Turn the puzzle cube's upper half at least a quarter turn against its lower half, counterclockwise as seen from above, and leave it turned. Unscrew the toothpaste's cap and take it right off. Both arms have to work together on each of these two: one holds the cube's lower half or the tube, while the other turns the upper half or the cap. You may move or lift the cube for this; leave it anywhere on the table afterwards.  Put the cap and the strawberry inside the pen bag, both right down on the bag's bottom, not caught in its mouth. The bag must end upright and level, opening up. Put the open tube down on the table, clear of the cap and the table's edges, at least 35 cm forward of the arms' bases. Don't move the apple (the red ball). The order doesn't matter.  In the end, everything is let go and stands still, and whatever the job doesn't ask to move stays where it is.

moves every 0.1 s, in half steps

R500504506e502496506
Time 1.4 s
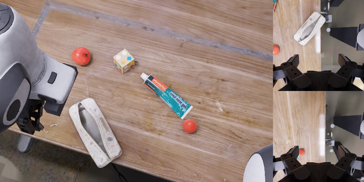C568 R574674279498600502470502405085e543591164 L453678310500600497472497404085e421591198

R496512522500506500500e511488524
R489528547498510499500e521476552
R479544573498514499500e532466582
R474558589498518499500e535464605
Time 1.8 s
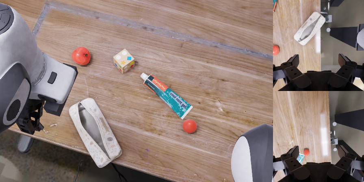C568 R571680289499600502462501408085e547587175 L453678310500600497472497404085e421591198

R467570595499520498500e533470620
R458584598498522499500e528478631
R447598597498522499500e520490642
R439610591498522499500e513502646
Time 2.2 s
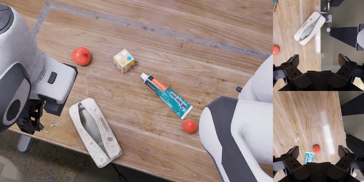C568 R561699309499600500448500415085e551584201 L453678310500600497472497404085e421591198

R434614580499522498500e505514638
R433610563499520498500e496524624
R439602549499518498500e492530609
R448588536500514500500e488530589
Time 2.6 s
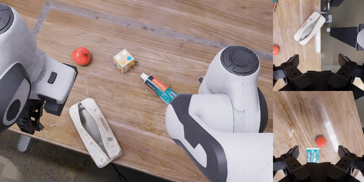C568 R547722320500600500436500423085e551588225 L453678310500600497472497404085e421591198

R459568524500510500500e487526564
R477540513500508500500e492516536
R495512506e497506511
hold
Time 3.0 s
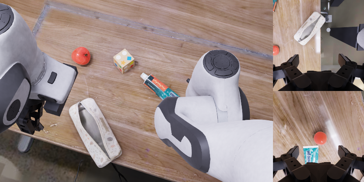C568 R543729323500600500433500426085e550591233 L453678310500600497472497404085e421591198

hold
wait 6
L502500506e502498506
L508500521500504500500e507490523
L519502542500510500500e512478549
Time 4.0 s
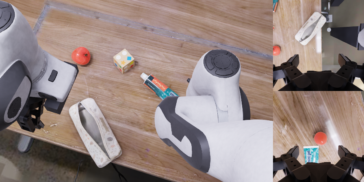C568 R543729323500600500433500426085e549591233 L454678311500600498471498404085e421591199

L529508564500514500500e520470577
L539516583500518500500e528468598
L544524595500520500500e535470613
L552534606500522500500e541478628
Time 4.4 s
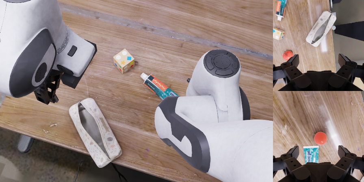C568 R543729323500600500433500426085e549591233 L462682329499600498457498410085e428584221

L560548612500524500500e546488637
L562562613502526499500e550502642
L566578612502526499500e552516641
L566590606500526500500e553530639
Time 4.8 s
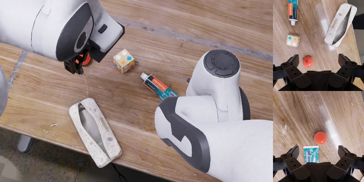C568 R543729323500600500433500426085e549591233 L473694349499600499443499418085e436584245

L563598596500524500500e553542631
L559600587502522499500e551552617
L552598572502522499500e546554599
L545590556500520500500e541554584
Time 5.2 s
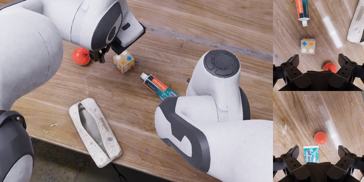C568 R543729323500600500433500426085e549591233 L486717368499600500428499431085e447595271

L538578543500514500500e532550566
L526558532500510500500e522538546
L516534518500506500500e514522525
L507510508e505508509
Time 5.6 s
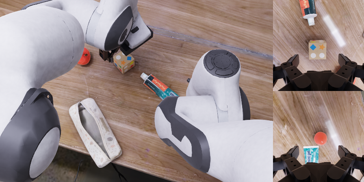C568 R543729323500600500433500426085e549591233 L491728373499600499424499435085e452603281

hold
hold
hold
hold
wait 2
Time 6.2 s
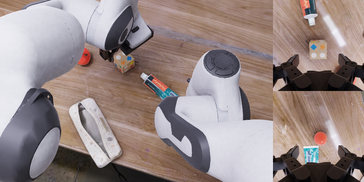C568 R543729323500600500433500426085e549591233 L491728373499600500424499435085e452603281

R499516496500500500489 L500514500500500500493
R500532492500500500489 L500526500500500500493
R499548490502500499481 L502536501502500499488
R500546492502500499490 L503534503502500499492
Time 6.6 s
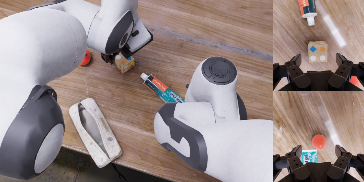C568 R543735321500600500433500426069e549593236 L491733373499600500424499435072e453604282

R499528496500500500491 L502520501502500499495
R500520500 L501516502
R501520504 L501518502
R501526502 L501522502
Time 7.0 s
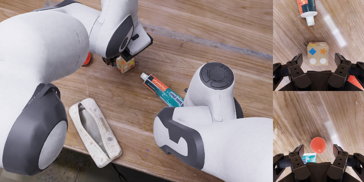C568 R543740320500600499433499426064e549594240 L491736373500600500424500435070e453606284

R501518502 L501516504
R499512502 L501508504
R499512502 L501506502
R501518502 L501512502
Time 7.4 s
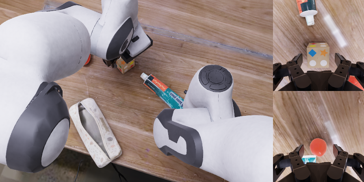C568 R543743320500600499433500426064e549596242 L491738373500600500424500435070e454607285

R501518502 L501514502
R501514502 L501512504
R499508502502500499460 L501506504500500500460
R499504502502500499460 L501502504500500500460
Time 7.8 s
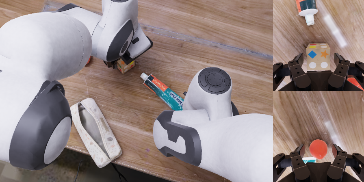C568 R543745320500600500433500426061e549597244 L491740373500600500424500435066e454608286

R500502500502500499460 L501502502500500500460
R502502499500500500460 L500502500500500500460
R502502499500500500460 L500502500500500500460
R500502500500500500464 L500502500500500500460
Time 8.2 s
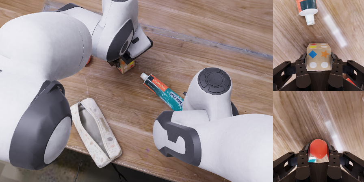C568 R543745321500600500433500426035e549597244 L491740373500600500424500435045e454608286

R500502500500500500465 L500502500500500500460
R500502500500500500466 L500502500500500500460
R500502500500500500466
hold
R500490500 L500472500
R500478500 L500444500
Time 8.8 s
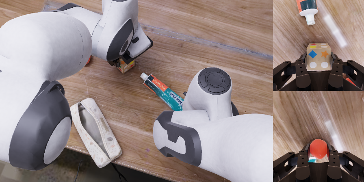C568 R543744321500600500433500426035e549596243 L491738373500600500424500435045e453607285

R498454499 L491406496497498497490
R495438497 L479392492496496493490
R484436496 L463424486495494489490
R474442497 L458458483494492487490
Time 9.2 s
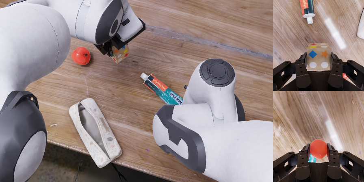C568 R541733321500600500433500426035e549592235 L486721372505600497426502433045e447599277

R460450497 L457488481491492484490
R453450497 L456488484491492482490
R456454498 L451486483491492484490
R458456498 L453486480491492484490
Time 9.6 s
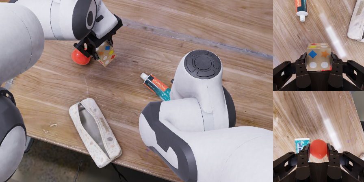C568 R532724321500600500433500426035e547589229 L475720369516598492431505428045e442597275

R468466499 L457490481491492484490
R472472498 L455490482491492484490
R487486500 L451490483491492484490
R496494499 L453488482489492484490
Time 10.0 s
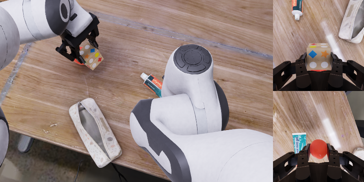C568 R528720321500600500433500426035e547588227 L465719366527595486437507423045e437595274

L453488482489490484490
L454488484489492484490
L454488484491492484490
L454488484489492484490
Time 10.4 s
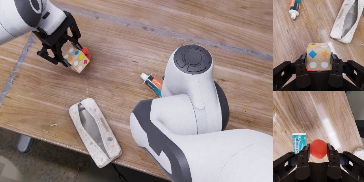C568 R528720320500600500433500426035e547588227 L455718363538591481443507418045e432595274

L454488484489492484490
L454488486489492484490
L453490489489492484490
L454490486487494485490
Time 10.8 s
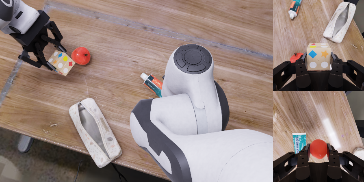C568 R528720320500600500433500426035e547588227 L444717359548584476449505414045e427596276

L454490486487494485490
L455490488489492484490
L473492493493496492490
L479492494494498493490
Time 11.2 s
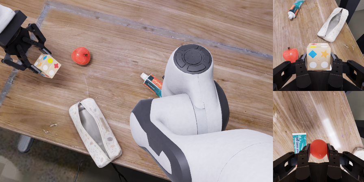C568 R528720320500600500433500426035e547588227 L436716357556578473453503412045e423598278

L484490494494498493490
L473490493493496490490
L476492497496496493490
L489492499496498495490
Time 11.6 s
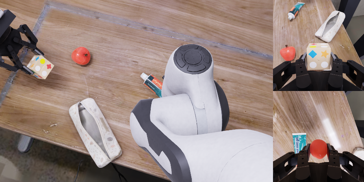C568 R528720320500600500433500426035e547588226 L431716356560575471455501411045e420599279

L495492497497498497490
L489492497496498495490
L484494496496498495490
L489494497496498495490
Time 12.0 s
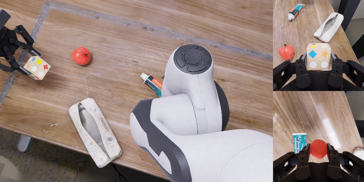C568 R528720320500600500433500426035e547588226 L429715355562572470456500410045e419600280

L491494498496498495490
L496492499
L500492500
L502494501
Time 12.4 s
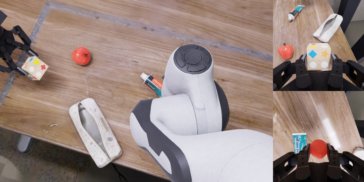C568 R528720320500600500433500426034e547588226 L427715354564571469457500410045e418601281

L504494501
L502494501
L502494501
L502494499
L502496499
hold
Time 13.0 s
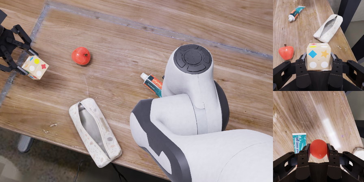C568 R528720320500600500433500426034e546588227 L428715355564571469457500410045e418601281

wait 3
R492500502500494500490e499500502
R471502506500482500490e492504509
R439506513500464500490e483510520
R409512516500448500490e472516533
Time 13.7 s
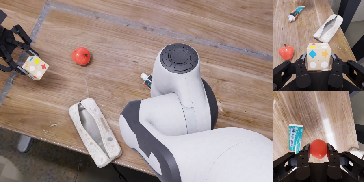C568 R519720322500600501449501414034e544589228 L428714355564571469457500410045e418601281

R390518515498438501490e463520538
R378518510498430501490e457524538
R366520506500426500490e450526537
R364522498500426500490e447528532
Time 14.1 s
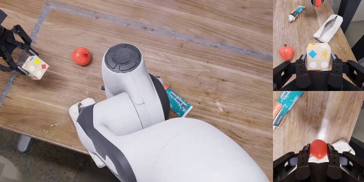C568 R496723323500600500493500400034e536593234 L428714355564571469457500410045e418601281

R369524488499430498490e445530526
R381524485499436498490e448528521
R401520483500446500490e454524515
R427516486498458501490e465520510
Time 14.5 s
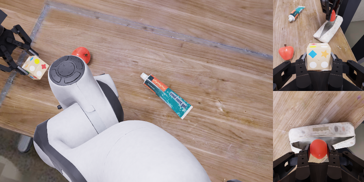C568 R469728318500600501543501410034e526599238 L428714355564571469457500410045e418601281

R460510493498476501490e479512506
R485504500498492501490e493506504
hold
hold
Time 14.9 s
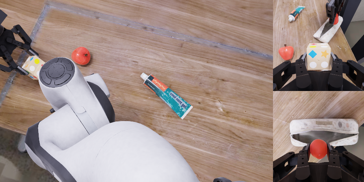C568 R465729318500600500549500413034e523600239 L428714355564571469457500410045e418601281

hold
hold
R503504503
R507508504
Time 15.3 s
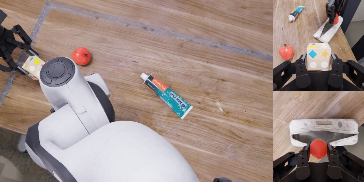C568 R466729318500600500549500413034e523600239 L428715355564571469457500410045e418601281

R510512505
R508512506
R508512506502502499490
R508510506
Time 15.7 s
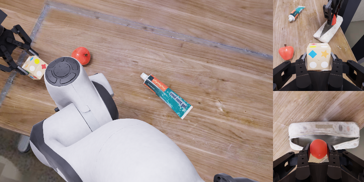C568 R467731319500600500549500413034e523601240 L428715355564571469457500410045e418601281

R506514505
R503516503
R503516503
R503516503
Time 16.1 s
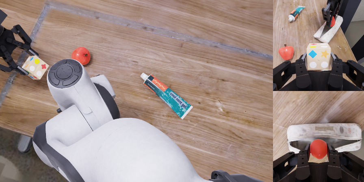C568 R468734319500600500549500413034e523602241 L428715355564571469457500410045e418601281

R503516503
R501516504
R501510504
R500510506
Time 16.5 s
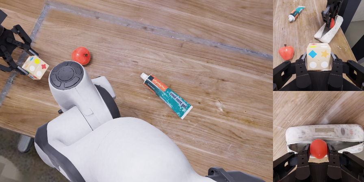C568 R468737319500600500549500413034e522603243 L428715355564571469457500410045e418601281

R500512506
R498518509
R498516509
R496514509
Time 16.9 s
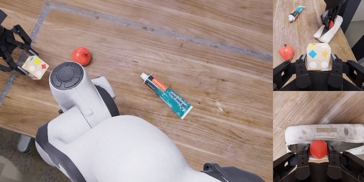C568 R468739320500600500549500413034e521605244 L428715355564571469457500410045e418601281

R498514509
R498510507
R498508509
R497506511
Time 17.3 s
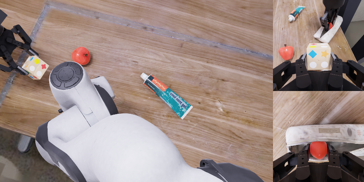C568 R467741321500600500549500413034e520606245 L428715355564571469457500410045e418601281

R495510512
R495514512
R495512512
R497508511
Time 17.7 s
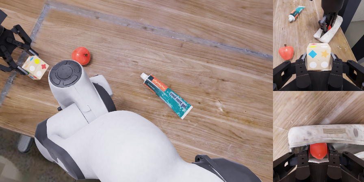C568 R466743324500600500549500413034e519608247 L428715355564571469457500410045e418601281

R500504506
hold
hold
hold
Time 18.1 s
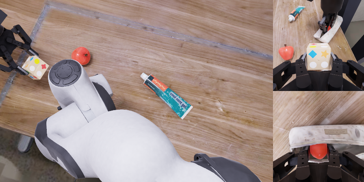C568 R466744324500600500549500413034e519609248 L428715355564571469457500410045e418601281

R501500502500500500514
R501500502500500500510
R500500500500500500510
R500500500500500500505
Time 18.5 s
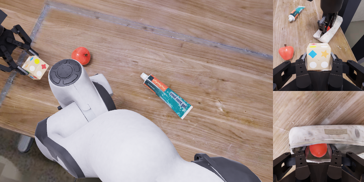C568 R466744324500600500549500413045e519609248 L428715355564571469457500410045e418601281

R500468500
R500436500
R486416510502512508508
R476422519505522517508
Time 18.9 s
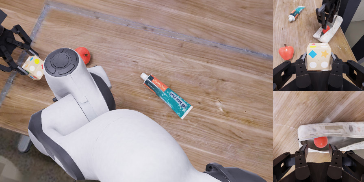C568 R464731326497600502543504410049e522604244 L428715355564571469457500410045e418601281

R469452528507526523512
R469462528507528525506
R468470526505528526507
R469472523505528526500
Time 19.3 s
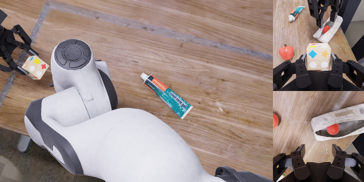C568 R457723333481598509522514403060e524602243 L428715355564571469457500410045e418601281

R474478524503528526500
R471482523503528526500
R471482521502528529500
R471484523500528529500
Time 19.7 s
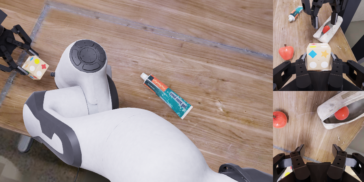C568 R452718338465592517498518402061e526602244 L428715355564571469457500410045e418601281

R474484524500526529505
R472484527498526530505
R470482527498526530505
R472484525498522528500
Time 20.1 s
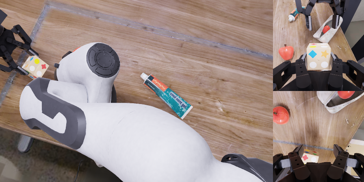C568 R446715343451584524476513404066e528604247 L428715355564571469457500410045e418601281

R484490515499512517500
R485492513498510515500
R485490513497514518500
R484490515497514520500
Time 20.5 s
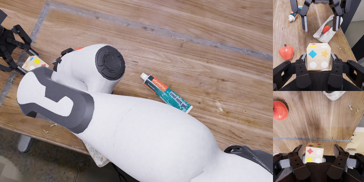C568 R443713346444578527465507407067e530606250 L428715355564571469457500410045e418601281

R491494511498508513500
R491494511499506511500
R488492510499508511500
R490494509500510513500
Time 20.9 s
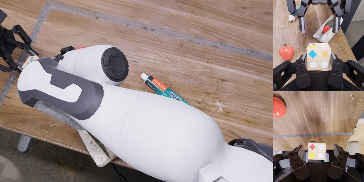C568 R441711348439574529459503409067e532608253 L428715355564571469457500410045e418601281

R492496509497508511500
R493496506498504509500
R497498503
hold
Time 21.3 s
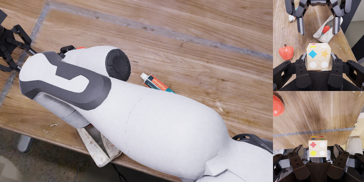C568 R440710349436571530457500410067e534609255 L428715355564571469457500410045e418601281

hold
hold
R492516507
R482530511
R483526513
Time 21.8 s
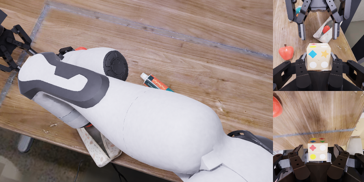C568 R438714350436571530457500410067e533612257 L428715355564571469457500410045e418601281

R484520511
R486512510
R482518509
R490516507
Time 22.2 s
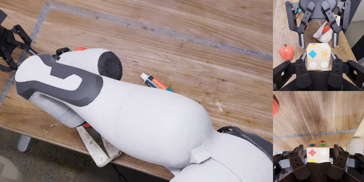C568 R435718352436571530457500410067e531615260 L428715355564571469457500410045e418601281

R492508507
R493506506
R489512505
R489514505
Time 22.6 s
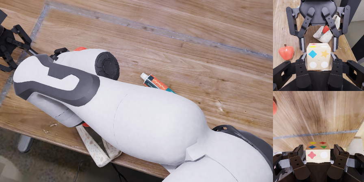C568 R433719353436571530457500410067e529617261 L428715355564571469457500410045e418601281

R490510507
R493506506
R497504505499502498460
R499502502499502498460
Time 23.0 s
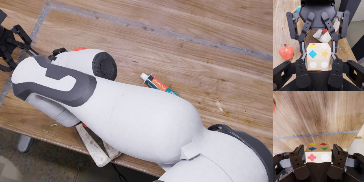C568 R432721353436571531456500410059e528619261 L428715355564571469457500410045e418601281

R498500501500500500460
R500500500500500500460
R500500500500500500460
R500500500500500500460
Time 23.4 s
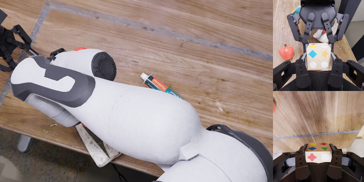C568 R432721354437571531456500410046e528619261 L428715355564571469457500410045e418601281

R500500500500500500460
hold
L498500501491490505490
L498500501484482509490
L500500500469466515490
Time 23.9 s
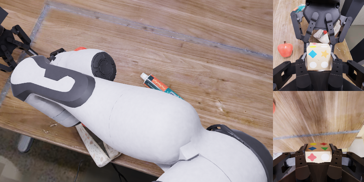C568 R432721353437571531456500410046e528619261 L428715354564571469467489406045e419601281

L500500500458454521490
L500500500449444525490
L500500500441436527490
L500500500439432528490
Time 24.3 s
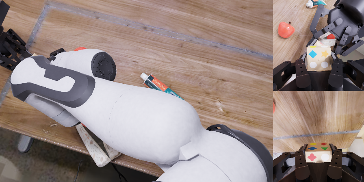C568 R432721353436571531457500410046e528619261 L428714354564571470514451414045e420601281

L500500500439432528490
L500500500439434528490
L500500500438434529490
L500500500445442526490
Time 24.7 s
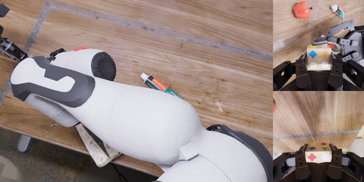C568 R432721353437571531456500410046e528619261 L428714354564571470559430461045e422601282

L500500500452450522490
L500500500465464516490
L500500500476476511490
L498500499487488506490
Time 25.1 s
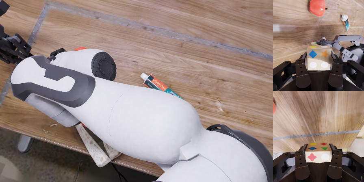C568 R432721354437571531456500410046e528619261 L428714355564571470572431492045e423601282

hold
hold
hold
R499500498500500500523
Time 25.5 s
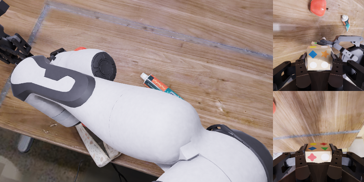C568 R432721354437571531456500410046e528619261 L428714354564571469573432494045e424601282

R500500500500500500523
R500500500500500500523
R500500500500500500516
R518478489500500500508
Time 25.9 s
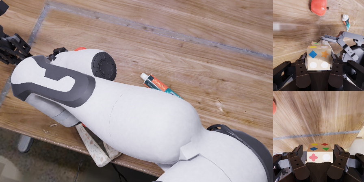C568 R432720354437571531456500410068e528618261 L427714354564571469573432494045e424601282

R538458481
R534462482
R533468484498500499500
R535476484
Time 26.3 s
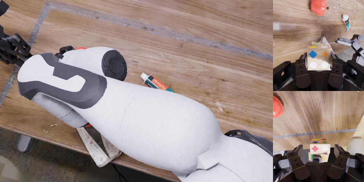C568 R439713351437571531456500410068e533611256 L428714354564571469573432494045e424601282

R555478488494502493500 L501506502507504502490
R560486497489504491500 L499512502514508506490
R554508507485504486500 L498516499520514511490
R551514510487506483500 L496516495521516515490
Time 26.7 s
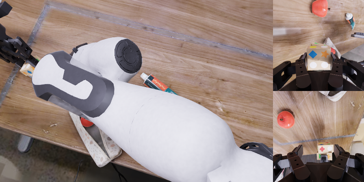C568 R450711351442577528454498411068e534605251 L427717355559576472575436484045e425600281

R553512510487506483500 L495518497521516515490
R555510509487506485500 L497520497521516515490
R555510509487506485500 L497520497518518513490
R553510512489506484500 L495518497518518513490
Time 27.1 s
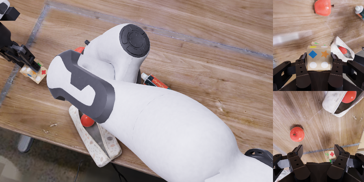C568 R463714353454586522449495414068e532604249 L426721355546586477578449464045e428597277

R551510510489506484500 L493518498519518515490
R551510510487508485500 L493520496519518515490
R553510510487508485500 L496518495517520516490
R553510510489506484500 L498518499517520516490
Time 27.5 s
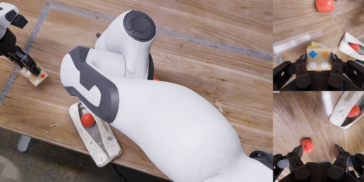C568 R474717355464592517444494417068e532604249 L425725355534593483576463447045e430595274

R552512508491506484500 L496518499517520516490
R552514508492506486500 L495518497515520516490
R552514508492506486500 L493518496513520517490
R552514508490506486500 L494516500513520517490
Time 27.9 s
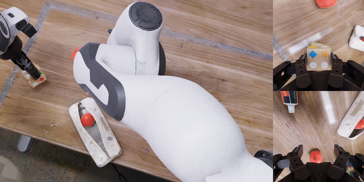C568 R486720356475596512440494420068e532604250 L424729356521597489571478433045e431594272

R552516506492506486500 L495516497513520517490
R550516506492506488500 L495516497513520517490
R554516505492506488500 L495518497513522517490
R554514505492506486500 L493520498512522519490
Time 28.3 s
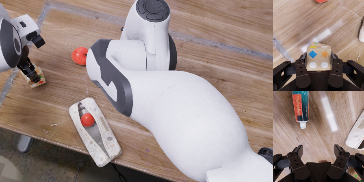C568 R497723357484598507436495423068e532606251 L423733356508600496561492421045e433593271

R552514506494506485500 L493524498509516516490
R549516503494506487500 L496526499506512513490
R530510502496504493500 L496518501504508507490
R526506505496504493500 L498510501
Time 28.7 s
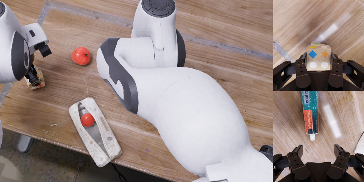C568 R506725358491600504433497425068e532607252 L422737356500600499555500417045e435595273

R524506503496504493500 L498506499
R532510503495504491500 L498508499
R520506505498502494500 L498508501
R513502502499502496500 L500506500
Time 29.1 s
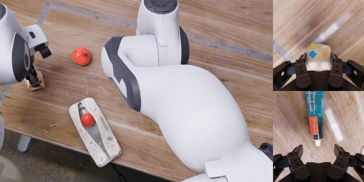C568 R511727358496600502432499427068e532608254 L422738356500600499555500417045e435595274

R511502501499502496500 L502504501
R517506501496502495500 L502504499
R513506502 L500506500
R511504503499502496500 L498506501
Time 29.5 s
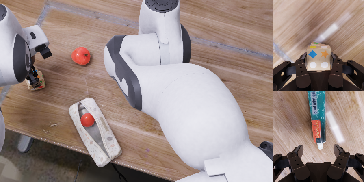C568 R514728358498600501431499428068e532609254 L422739356500600499555500417045e435595274

R513504502499502496500 L500506500
R511502501 L501504502
R504502501
hold
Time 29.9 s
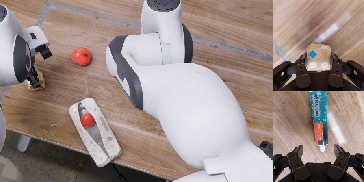C568 R516728358500600500430500428068e532609254 L422740356500600500555500417045e435596275

hold
hold
hold
R504516491499496498500 L500500500500500500519
R509532481499492498500 L500500500500500500519
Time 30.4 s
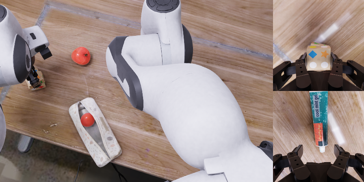C568 R517730357501600499432500427068e532609255 L422740356500600500555500417049e435596275

R511546474500490500494 L500500500500500500519
R511546474502492501494 L500498500500500500513
R506544484501496502495 L500480500
R502544491 L500462500
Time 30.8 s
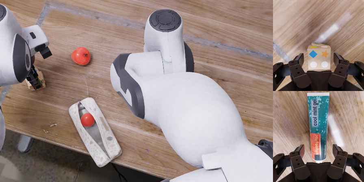C568 R519739353501600500435500424062e532610256 L422738356500600500555500417065e435595274

R498538501 L501450496
R497528503 L500458494
R496518501 L499472496
R498514501 L499480498
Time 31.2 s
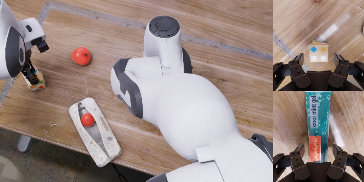C568 R519745352501600500435500424062e531613258 L422730356500600500555500417065e434592268

R498508501501498502460 L499482498
R499502502501498502460 L499482496
R498498501501500502460 L497484497
R498500499501502502460 L497484497
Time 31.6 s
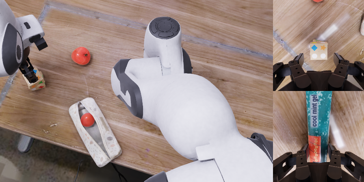C568 R519746353501600500436500423041e531614258 L422728356500600500555500417065e433591266

R498500499501502502460 L499484498
R498500499500500500461 L501484498
R498502499500500500461 L499490498
R499502498500500500461 L499496496
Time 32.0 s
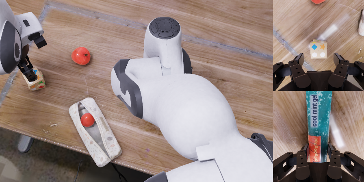C568 R519745353500600500436500423040e531614258 L422725356500600500555500417065e433590264

hold
hold
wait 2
R500486500 L516492497496506495500
R500472500 L534484496493512492500
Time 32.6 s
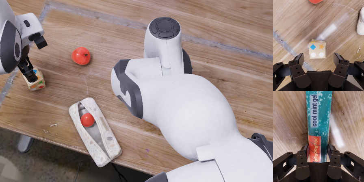C568 R518745352500600500436500423040e532613257 L424724355502600498553498415065e433590264

R498446499502500501490 L549476498490516488500
R498428499503500503490 L551476498490516486500
R495432491509500510490 L551478498491518484494
R492444488513500515490 L551478498492518486494
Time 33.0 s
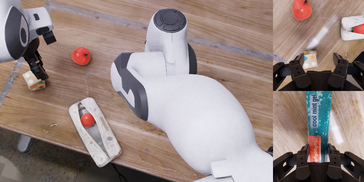C568 R517732352495600504435500424040e534606252 L434720355510599491541488409060e434589263

R489462484516500520490 L551478496492516486494
R489468484516500518490 L551478498492516486500
R488472489518500520490 L549478498493518483500
R486474487518500520490 L551478498493518483500
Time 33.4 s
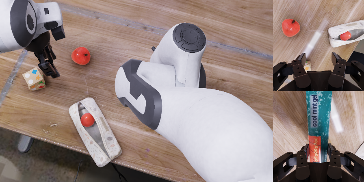C568 R515727349482597516435500424040e539599245 L445715354519597484527479406057e435589263

R485476486516498520490 L551480498493516483500
R486474487516498518490 L549482498494516485500
R486472489516500520490 L549480498493516483494
R486472489518500520490 L552478499495516483494
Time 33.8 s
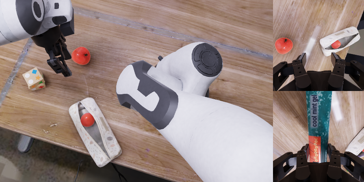C568 R512722346469591527435500424040e543596241 L456710353527593477513472405053e436590264

R488474487518500520490 L552478499495516483494
R486472489516500520490 L551480498495516483500
R484472488516500520490 L549480498494516481500
R485472490518500520490 L548480501496516480500
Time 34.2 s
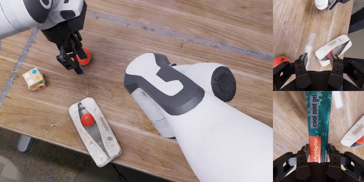C568 R510718343459584535435500424040e546593237 L465706352534589471499469405048e437591266

R486472489518500520490 L550480500497516482500
R486472489518500520490 L552480499497516482500
R488472493515498516490 L554478499496514480494
R490478495512498513490 L550478500496514480494
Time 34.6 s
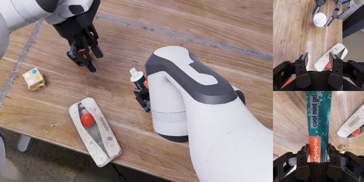C568 R507714340449574544435500424040e548591234 L476702351541584464484468407046e438592268

R494486500506500507490 L549478498496514480495
R497490505 L550480500497514482500
R497492505 L530488502499508488500
R495492506 L523490502499506490500
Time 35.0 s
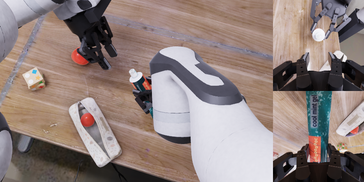C568 R506713339447572546435500424040e548591233 L485698351547578459472469409041e439594271

R500492506 L525488499499506488500
R499494504 L533486499499508488500
L523492502499506490500
L515494502500504492500
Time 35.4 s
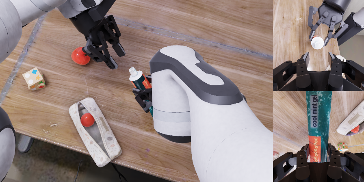C568 R506712340447571546435500424040e548591232 L490696350551574456466470411041e440594272

L513494500500504492500
L517494501500504494500
L517494501500502494500
L513496502500502494500
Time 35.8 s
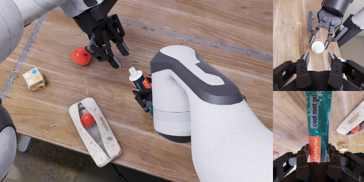C568 R506712340447571546435500424040e548591232 L493694350552572455462472412041e440595273

L513494500500504494500
L509496502
L505498503
hold
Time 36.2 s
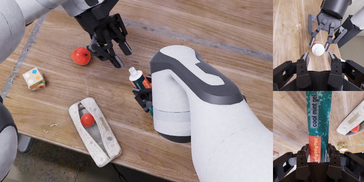C568 R506712340447571546435500424040e548591232 L494694350553571454461473412041e440595273

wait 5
L508514493
L513526488
L511524488
L510518491
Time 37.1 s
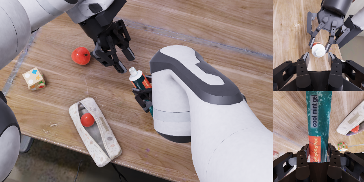C568 R506712340447571546435500424040e548591232 L496698348553571454460472412041e441596274

L510512491
L511516488
L508512493
L505508496
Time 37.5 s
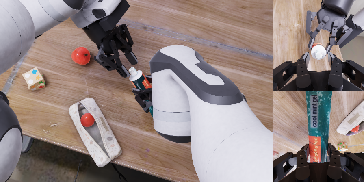C568 R506712340447571546435500424040e548591232 L498700346553571454460473412041e442596274

L505508494
L508512491
L510514493
L507508496
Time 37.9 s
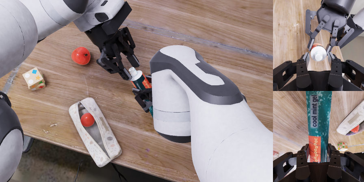C568 R506712340447571546435500424040e548591232 L499702345553571454460473412041e442596274

L502504499500500500460
L500500500500500500460
L500500500500500500462
L500502500500500500471
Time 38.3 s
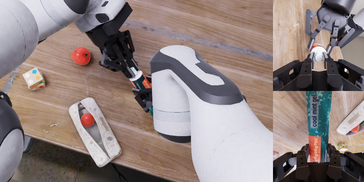C568 R506712340447571546435500424040e548591232 L499702345553571454460473412018e442596274

L500502500500500500481
L500502500500500500483
L500502500500500500483
L500502500500500500483
L500502500493490506490
L500500500487482512490
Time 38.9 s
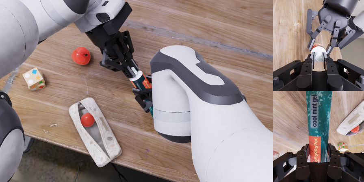C568 R506712340447571546435500424040e548591232 L499702345554570454465468412017e442596274

L500500500475468522490
L500500500467456528490
L500500500459444537490
L500500500452436543490
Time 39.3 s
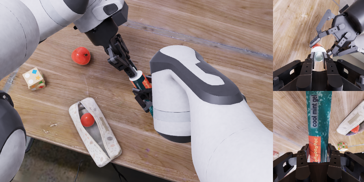C568 R506712340447571546435500424040e548591232 L499702345554570454507441419017e443596274

L500502500451434546490
L500500500448432544490
L500500500448432544490
L500500500448432544490
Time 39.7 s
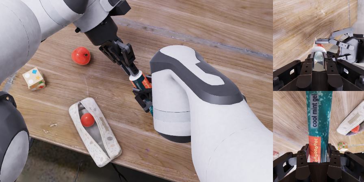C568 R506712340447571546434500424040e548591232 L499702345554570454556429457017e444596273

L502502499447432547490
L504502499447432547490
L504502499448434544490
L503502497450434544490
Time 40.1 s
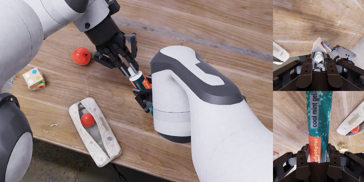C568 R507712340447571546435500424040e548591232 L499702345554571454584454527017e445596273

L503502497457444538490
L505502496463452531490
L505502494471466523490
L505502494480476516490
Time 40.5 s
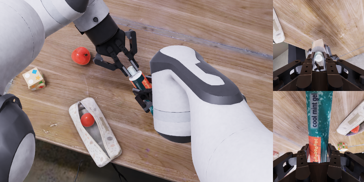C568 R506712340447571546435500424040e548591232 L499702345554571454577482562017e445596273

L496494501490488507490
L490484507
L492486507
R505506494 L496492501
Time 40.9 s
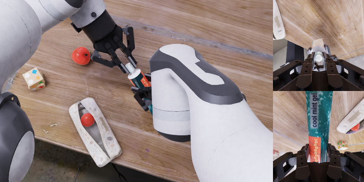C568 R506711340446570546435500424040e548591232 L498700347554571454575485565017e445596273

R505510494
R503506497
hold
hold
L485484506504504501490
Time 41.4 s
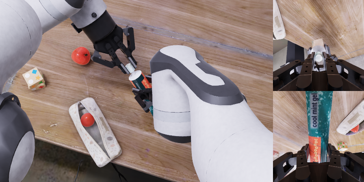C568 R506712340447571546435500424040e548591232 L498700347554571454575484564017e445595273

L470472513508508500490
L465480500518516497490
L468502482524524497490
R506508500496500495490 L480522468529526498490
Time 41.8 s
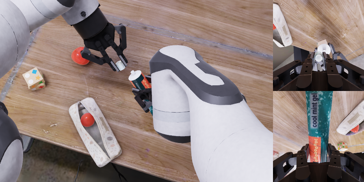C568 R506712340447571546435500424040e548591233 L491698346549576458583475550017e443593268

R510516499491500490490 L483522472529526498490
R515522500485500484490 L480518473527528498490
R515524500484500482490 L477518471525528499490
R517526501482500480490 L481518470525528501490
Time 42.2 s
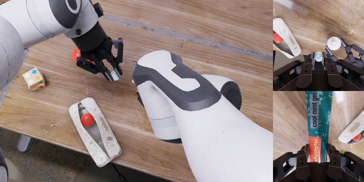C568 R509717340456581539435501424040e547592235 L488701340542583464590466526017e441589261

R516528497482500480490 L479520471525528501490
R520528498481500478490 L480520473525530501490
R520526496482500480490 L480518473523530502490
R520526496482500480490 L480518473523530502490
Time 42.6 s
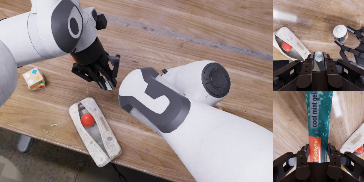C568 R513723339468591528435500424039e545594238 L484705335534590471594465499017e438587254

R520526498482500480490 L479518471521532502490
R519526501481500478490 L477520471522532504490
R516526499481500478490 L480520473520532505490
R519526501483502478490 L481518472520532505490
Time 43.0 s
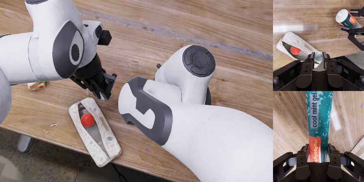C568 R516728339482597516435500424039e542596241 L480709330525594478591469471017e436585247

R519526501484502480490 L480518473518532505490
R520528498482500480490 L478518473518532505490
R521526500482500480490 L479518471518532505490
R517528501484502482490 L478518473519534507490
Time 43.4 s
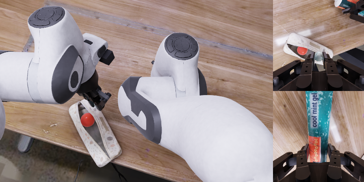C568 R520734339495600504435500424039e538600245 L475713324517597485581478446017e433584241

R511532501489502484490 L480516473517534508490
R506538498493500492490 L480516473515534508490
R506538500 L480518473515534508490
R504532501 L477520471514534511490
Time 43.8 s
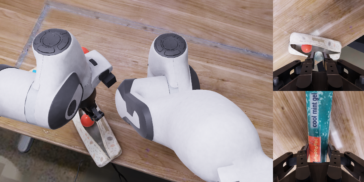C568 R521741339501600500435501424039e535604250 L472716319508599493565489425017e431583236

R502528499 L480524473514534511490
R499518498 L481530478511526509490
R500510500 L485534486508518506490
R500506500 L488530489506516505490
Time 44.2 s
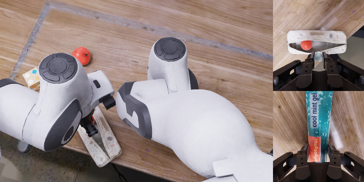C568 R521745339501600500435501424039e535606252 L468722314501600499551498414017e431583235

R499506498 L495518497503510503490
R499504498 L498514499
R499506498 L496516501
R499506498 L498520501
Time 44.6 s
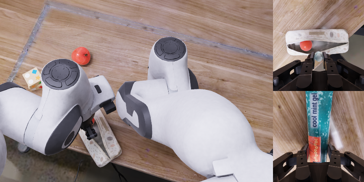C568 R521745339501600500435501424039e535606252 L468725314500600500549500413017e432583237

R501504498 L498518501
R499504498 L498516501
R499504498 L498516501
R499504498 L498516501
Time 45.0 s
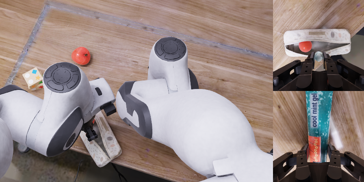C568 R521745339501600500435500424039e535606252 L468728314500600500549500413017e434583240

R499504498 L500508500
R499504498
R499504498
R499504498
R499504498
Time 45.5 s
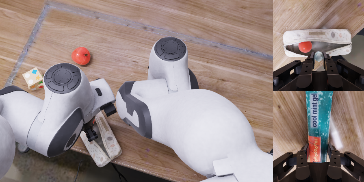C568 R521745339501600500435500424039e535606252 L468729314500600500549500413017e434584241

R499504498
R499504498
R499504498
R499504498 L502506499
R499504498 L504510501
R499504498 L506516505
R499504498 L508516506
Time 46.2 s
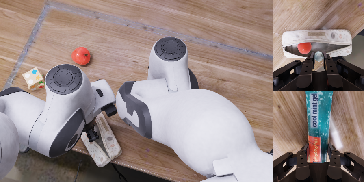C568 R521745339501600500435500424039e535606252 L469731314500600500549500413017e436584243

R499504498 L508516506
R499504498 L509514504
R499504498 L507516504
R499504498 L505510503
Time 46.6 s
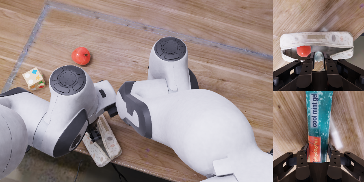C568 R521745339501600500435500424039e535606252 L470733315500600500548500413017e437585246

R499504498 L504512501
R499504498 L504512499
R499504498 L506518498
R499504498 L505518496
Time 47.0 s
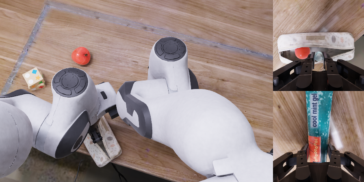C568 R521745339501600500435500424039e535606252 L470736314500600500548500413017e439585248

R499504498 L503516497
R499504498 L503516497
R499504498 L504516499
R499504498 L506516498
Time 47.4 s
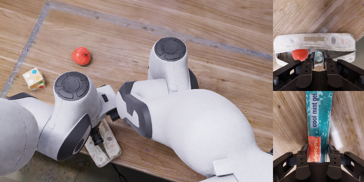C568 R521745339501600500435500424039e535606252 L471738314500600500548500413017e441586251

R499504498 L504516499
R499504498 L502516499
R499504498 L502516499
R499504498 L502516501
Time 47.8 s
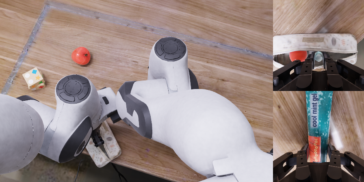C568 R521745339501600500435500424039e535606252 L471741313500600500549500413017e442587254

R499504498 L504516501
R499504498 L502518501
R499504498 L502518499
R499504498 L502512499
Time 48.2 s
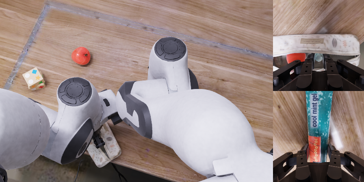C568 R521745339501600500435500424039e535606252 L471744313500600500549500413017e444588256

R499504498 L502506501
hold
hold
hold
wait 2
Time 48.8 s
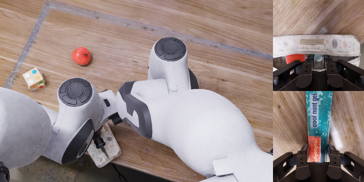C568 R521745339501600500435500424039e535606252 L471745313500600500549500413017e445588257

hold
hold
hold
R499502498500500500518 L500500500501500502514
R499502498500500500518 L500500500500500500507
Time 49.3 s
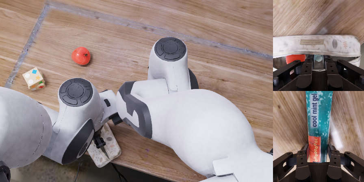C568 R521745339501600500435500424039e535606252 L471745313500600500549500413017e445588257

R499502498500500500518 L500498500500500500507
R501500498500500500513
R502476499 L500480500
R502456499 L499460498
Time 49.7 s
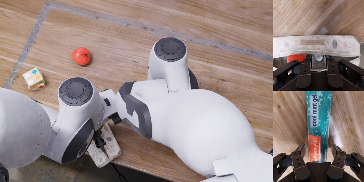C568 R521743339500600500435500424058e535605251 L472743314500600500548500413023e444588255

R501434498 L499444498
R503430495 L497444497
R501432496 L497436497
R503434497 L497422497
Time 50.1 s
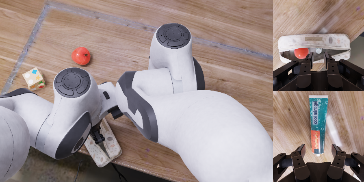C568 R521729339500600500435500424058e537599244 L472730314500600500548500413023e437584243

R503440497 L495420497
R503448497 L497434497
R501472498 L498472499
R501492498 L499494498
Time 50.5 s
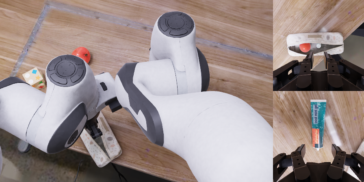C568 R521721339500600500435500424058e539596240 L472719314500600500549500413023e430583232

R502504499 L498504499
hold
hold
hold
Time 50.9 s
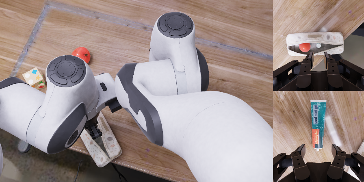C568 R521721339500600500435500424058e539596240 L471720313500600500549500413023e430583233

hold
hold
hold
hold
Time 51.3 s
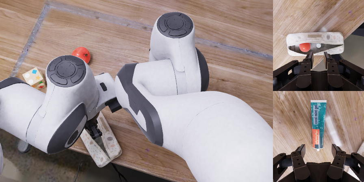C568 R521721339501600500435500424058e539596240 L471720313500600500549500413023e430583233

hold
hold
hold
hold
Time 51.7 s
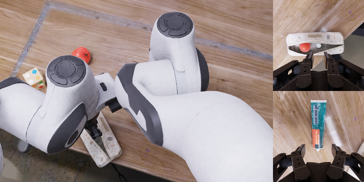C568 R521721339501600500435500424058e539596240 L471720313500600500549500413023e430583233

hold
hold
hold
hold
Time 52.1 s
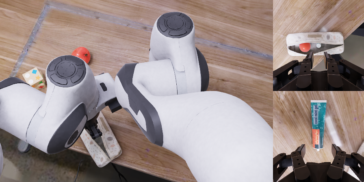C568 R521721339501600500435500424058e539596240 L471720313500600500549500413023e430583233

done
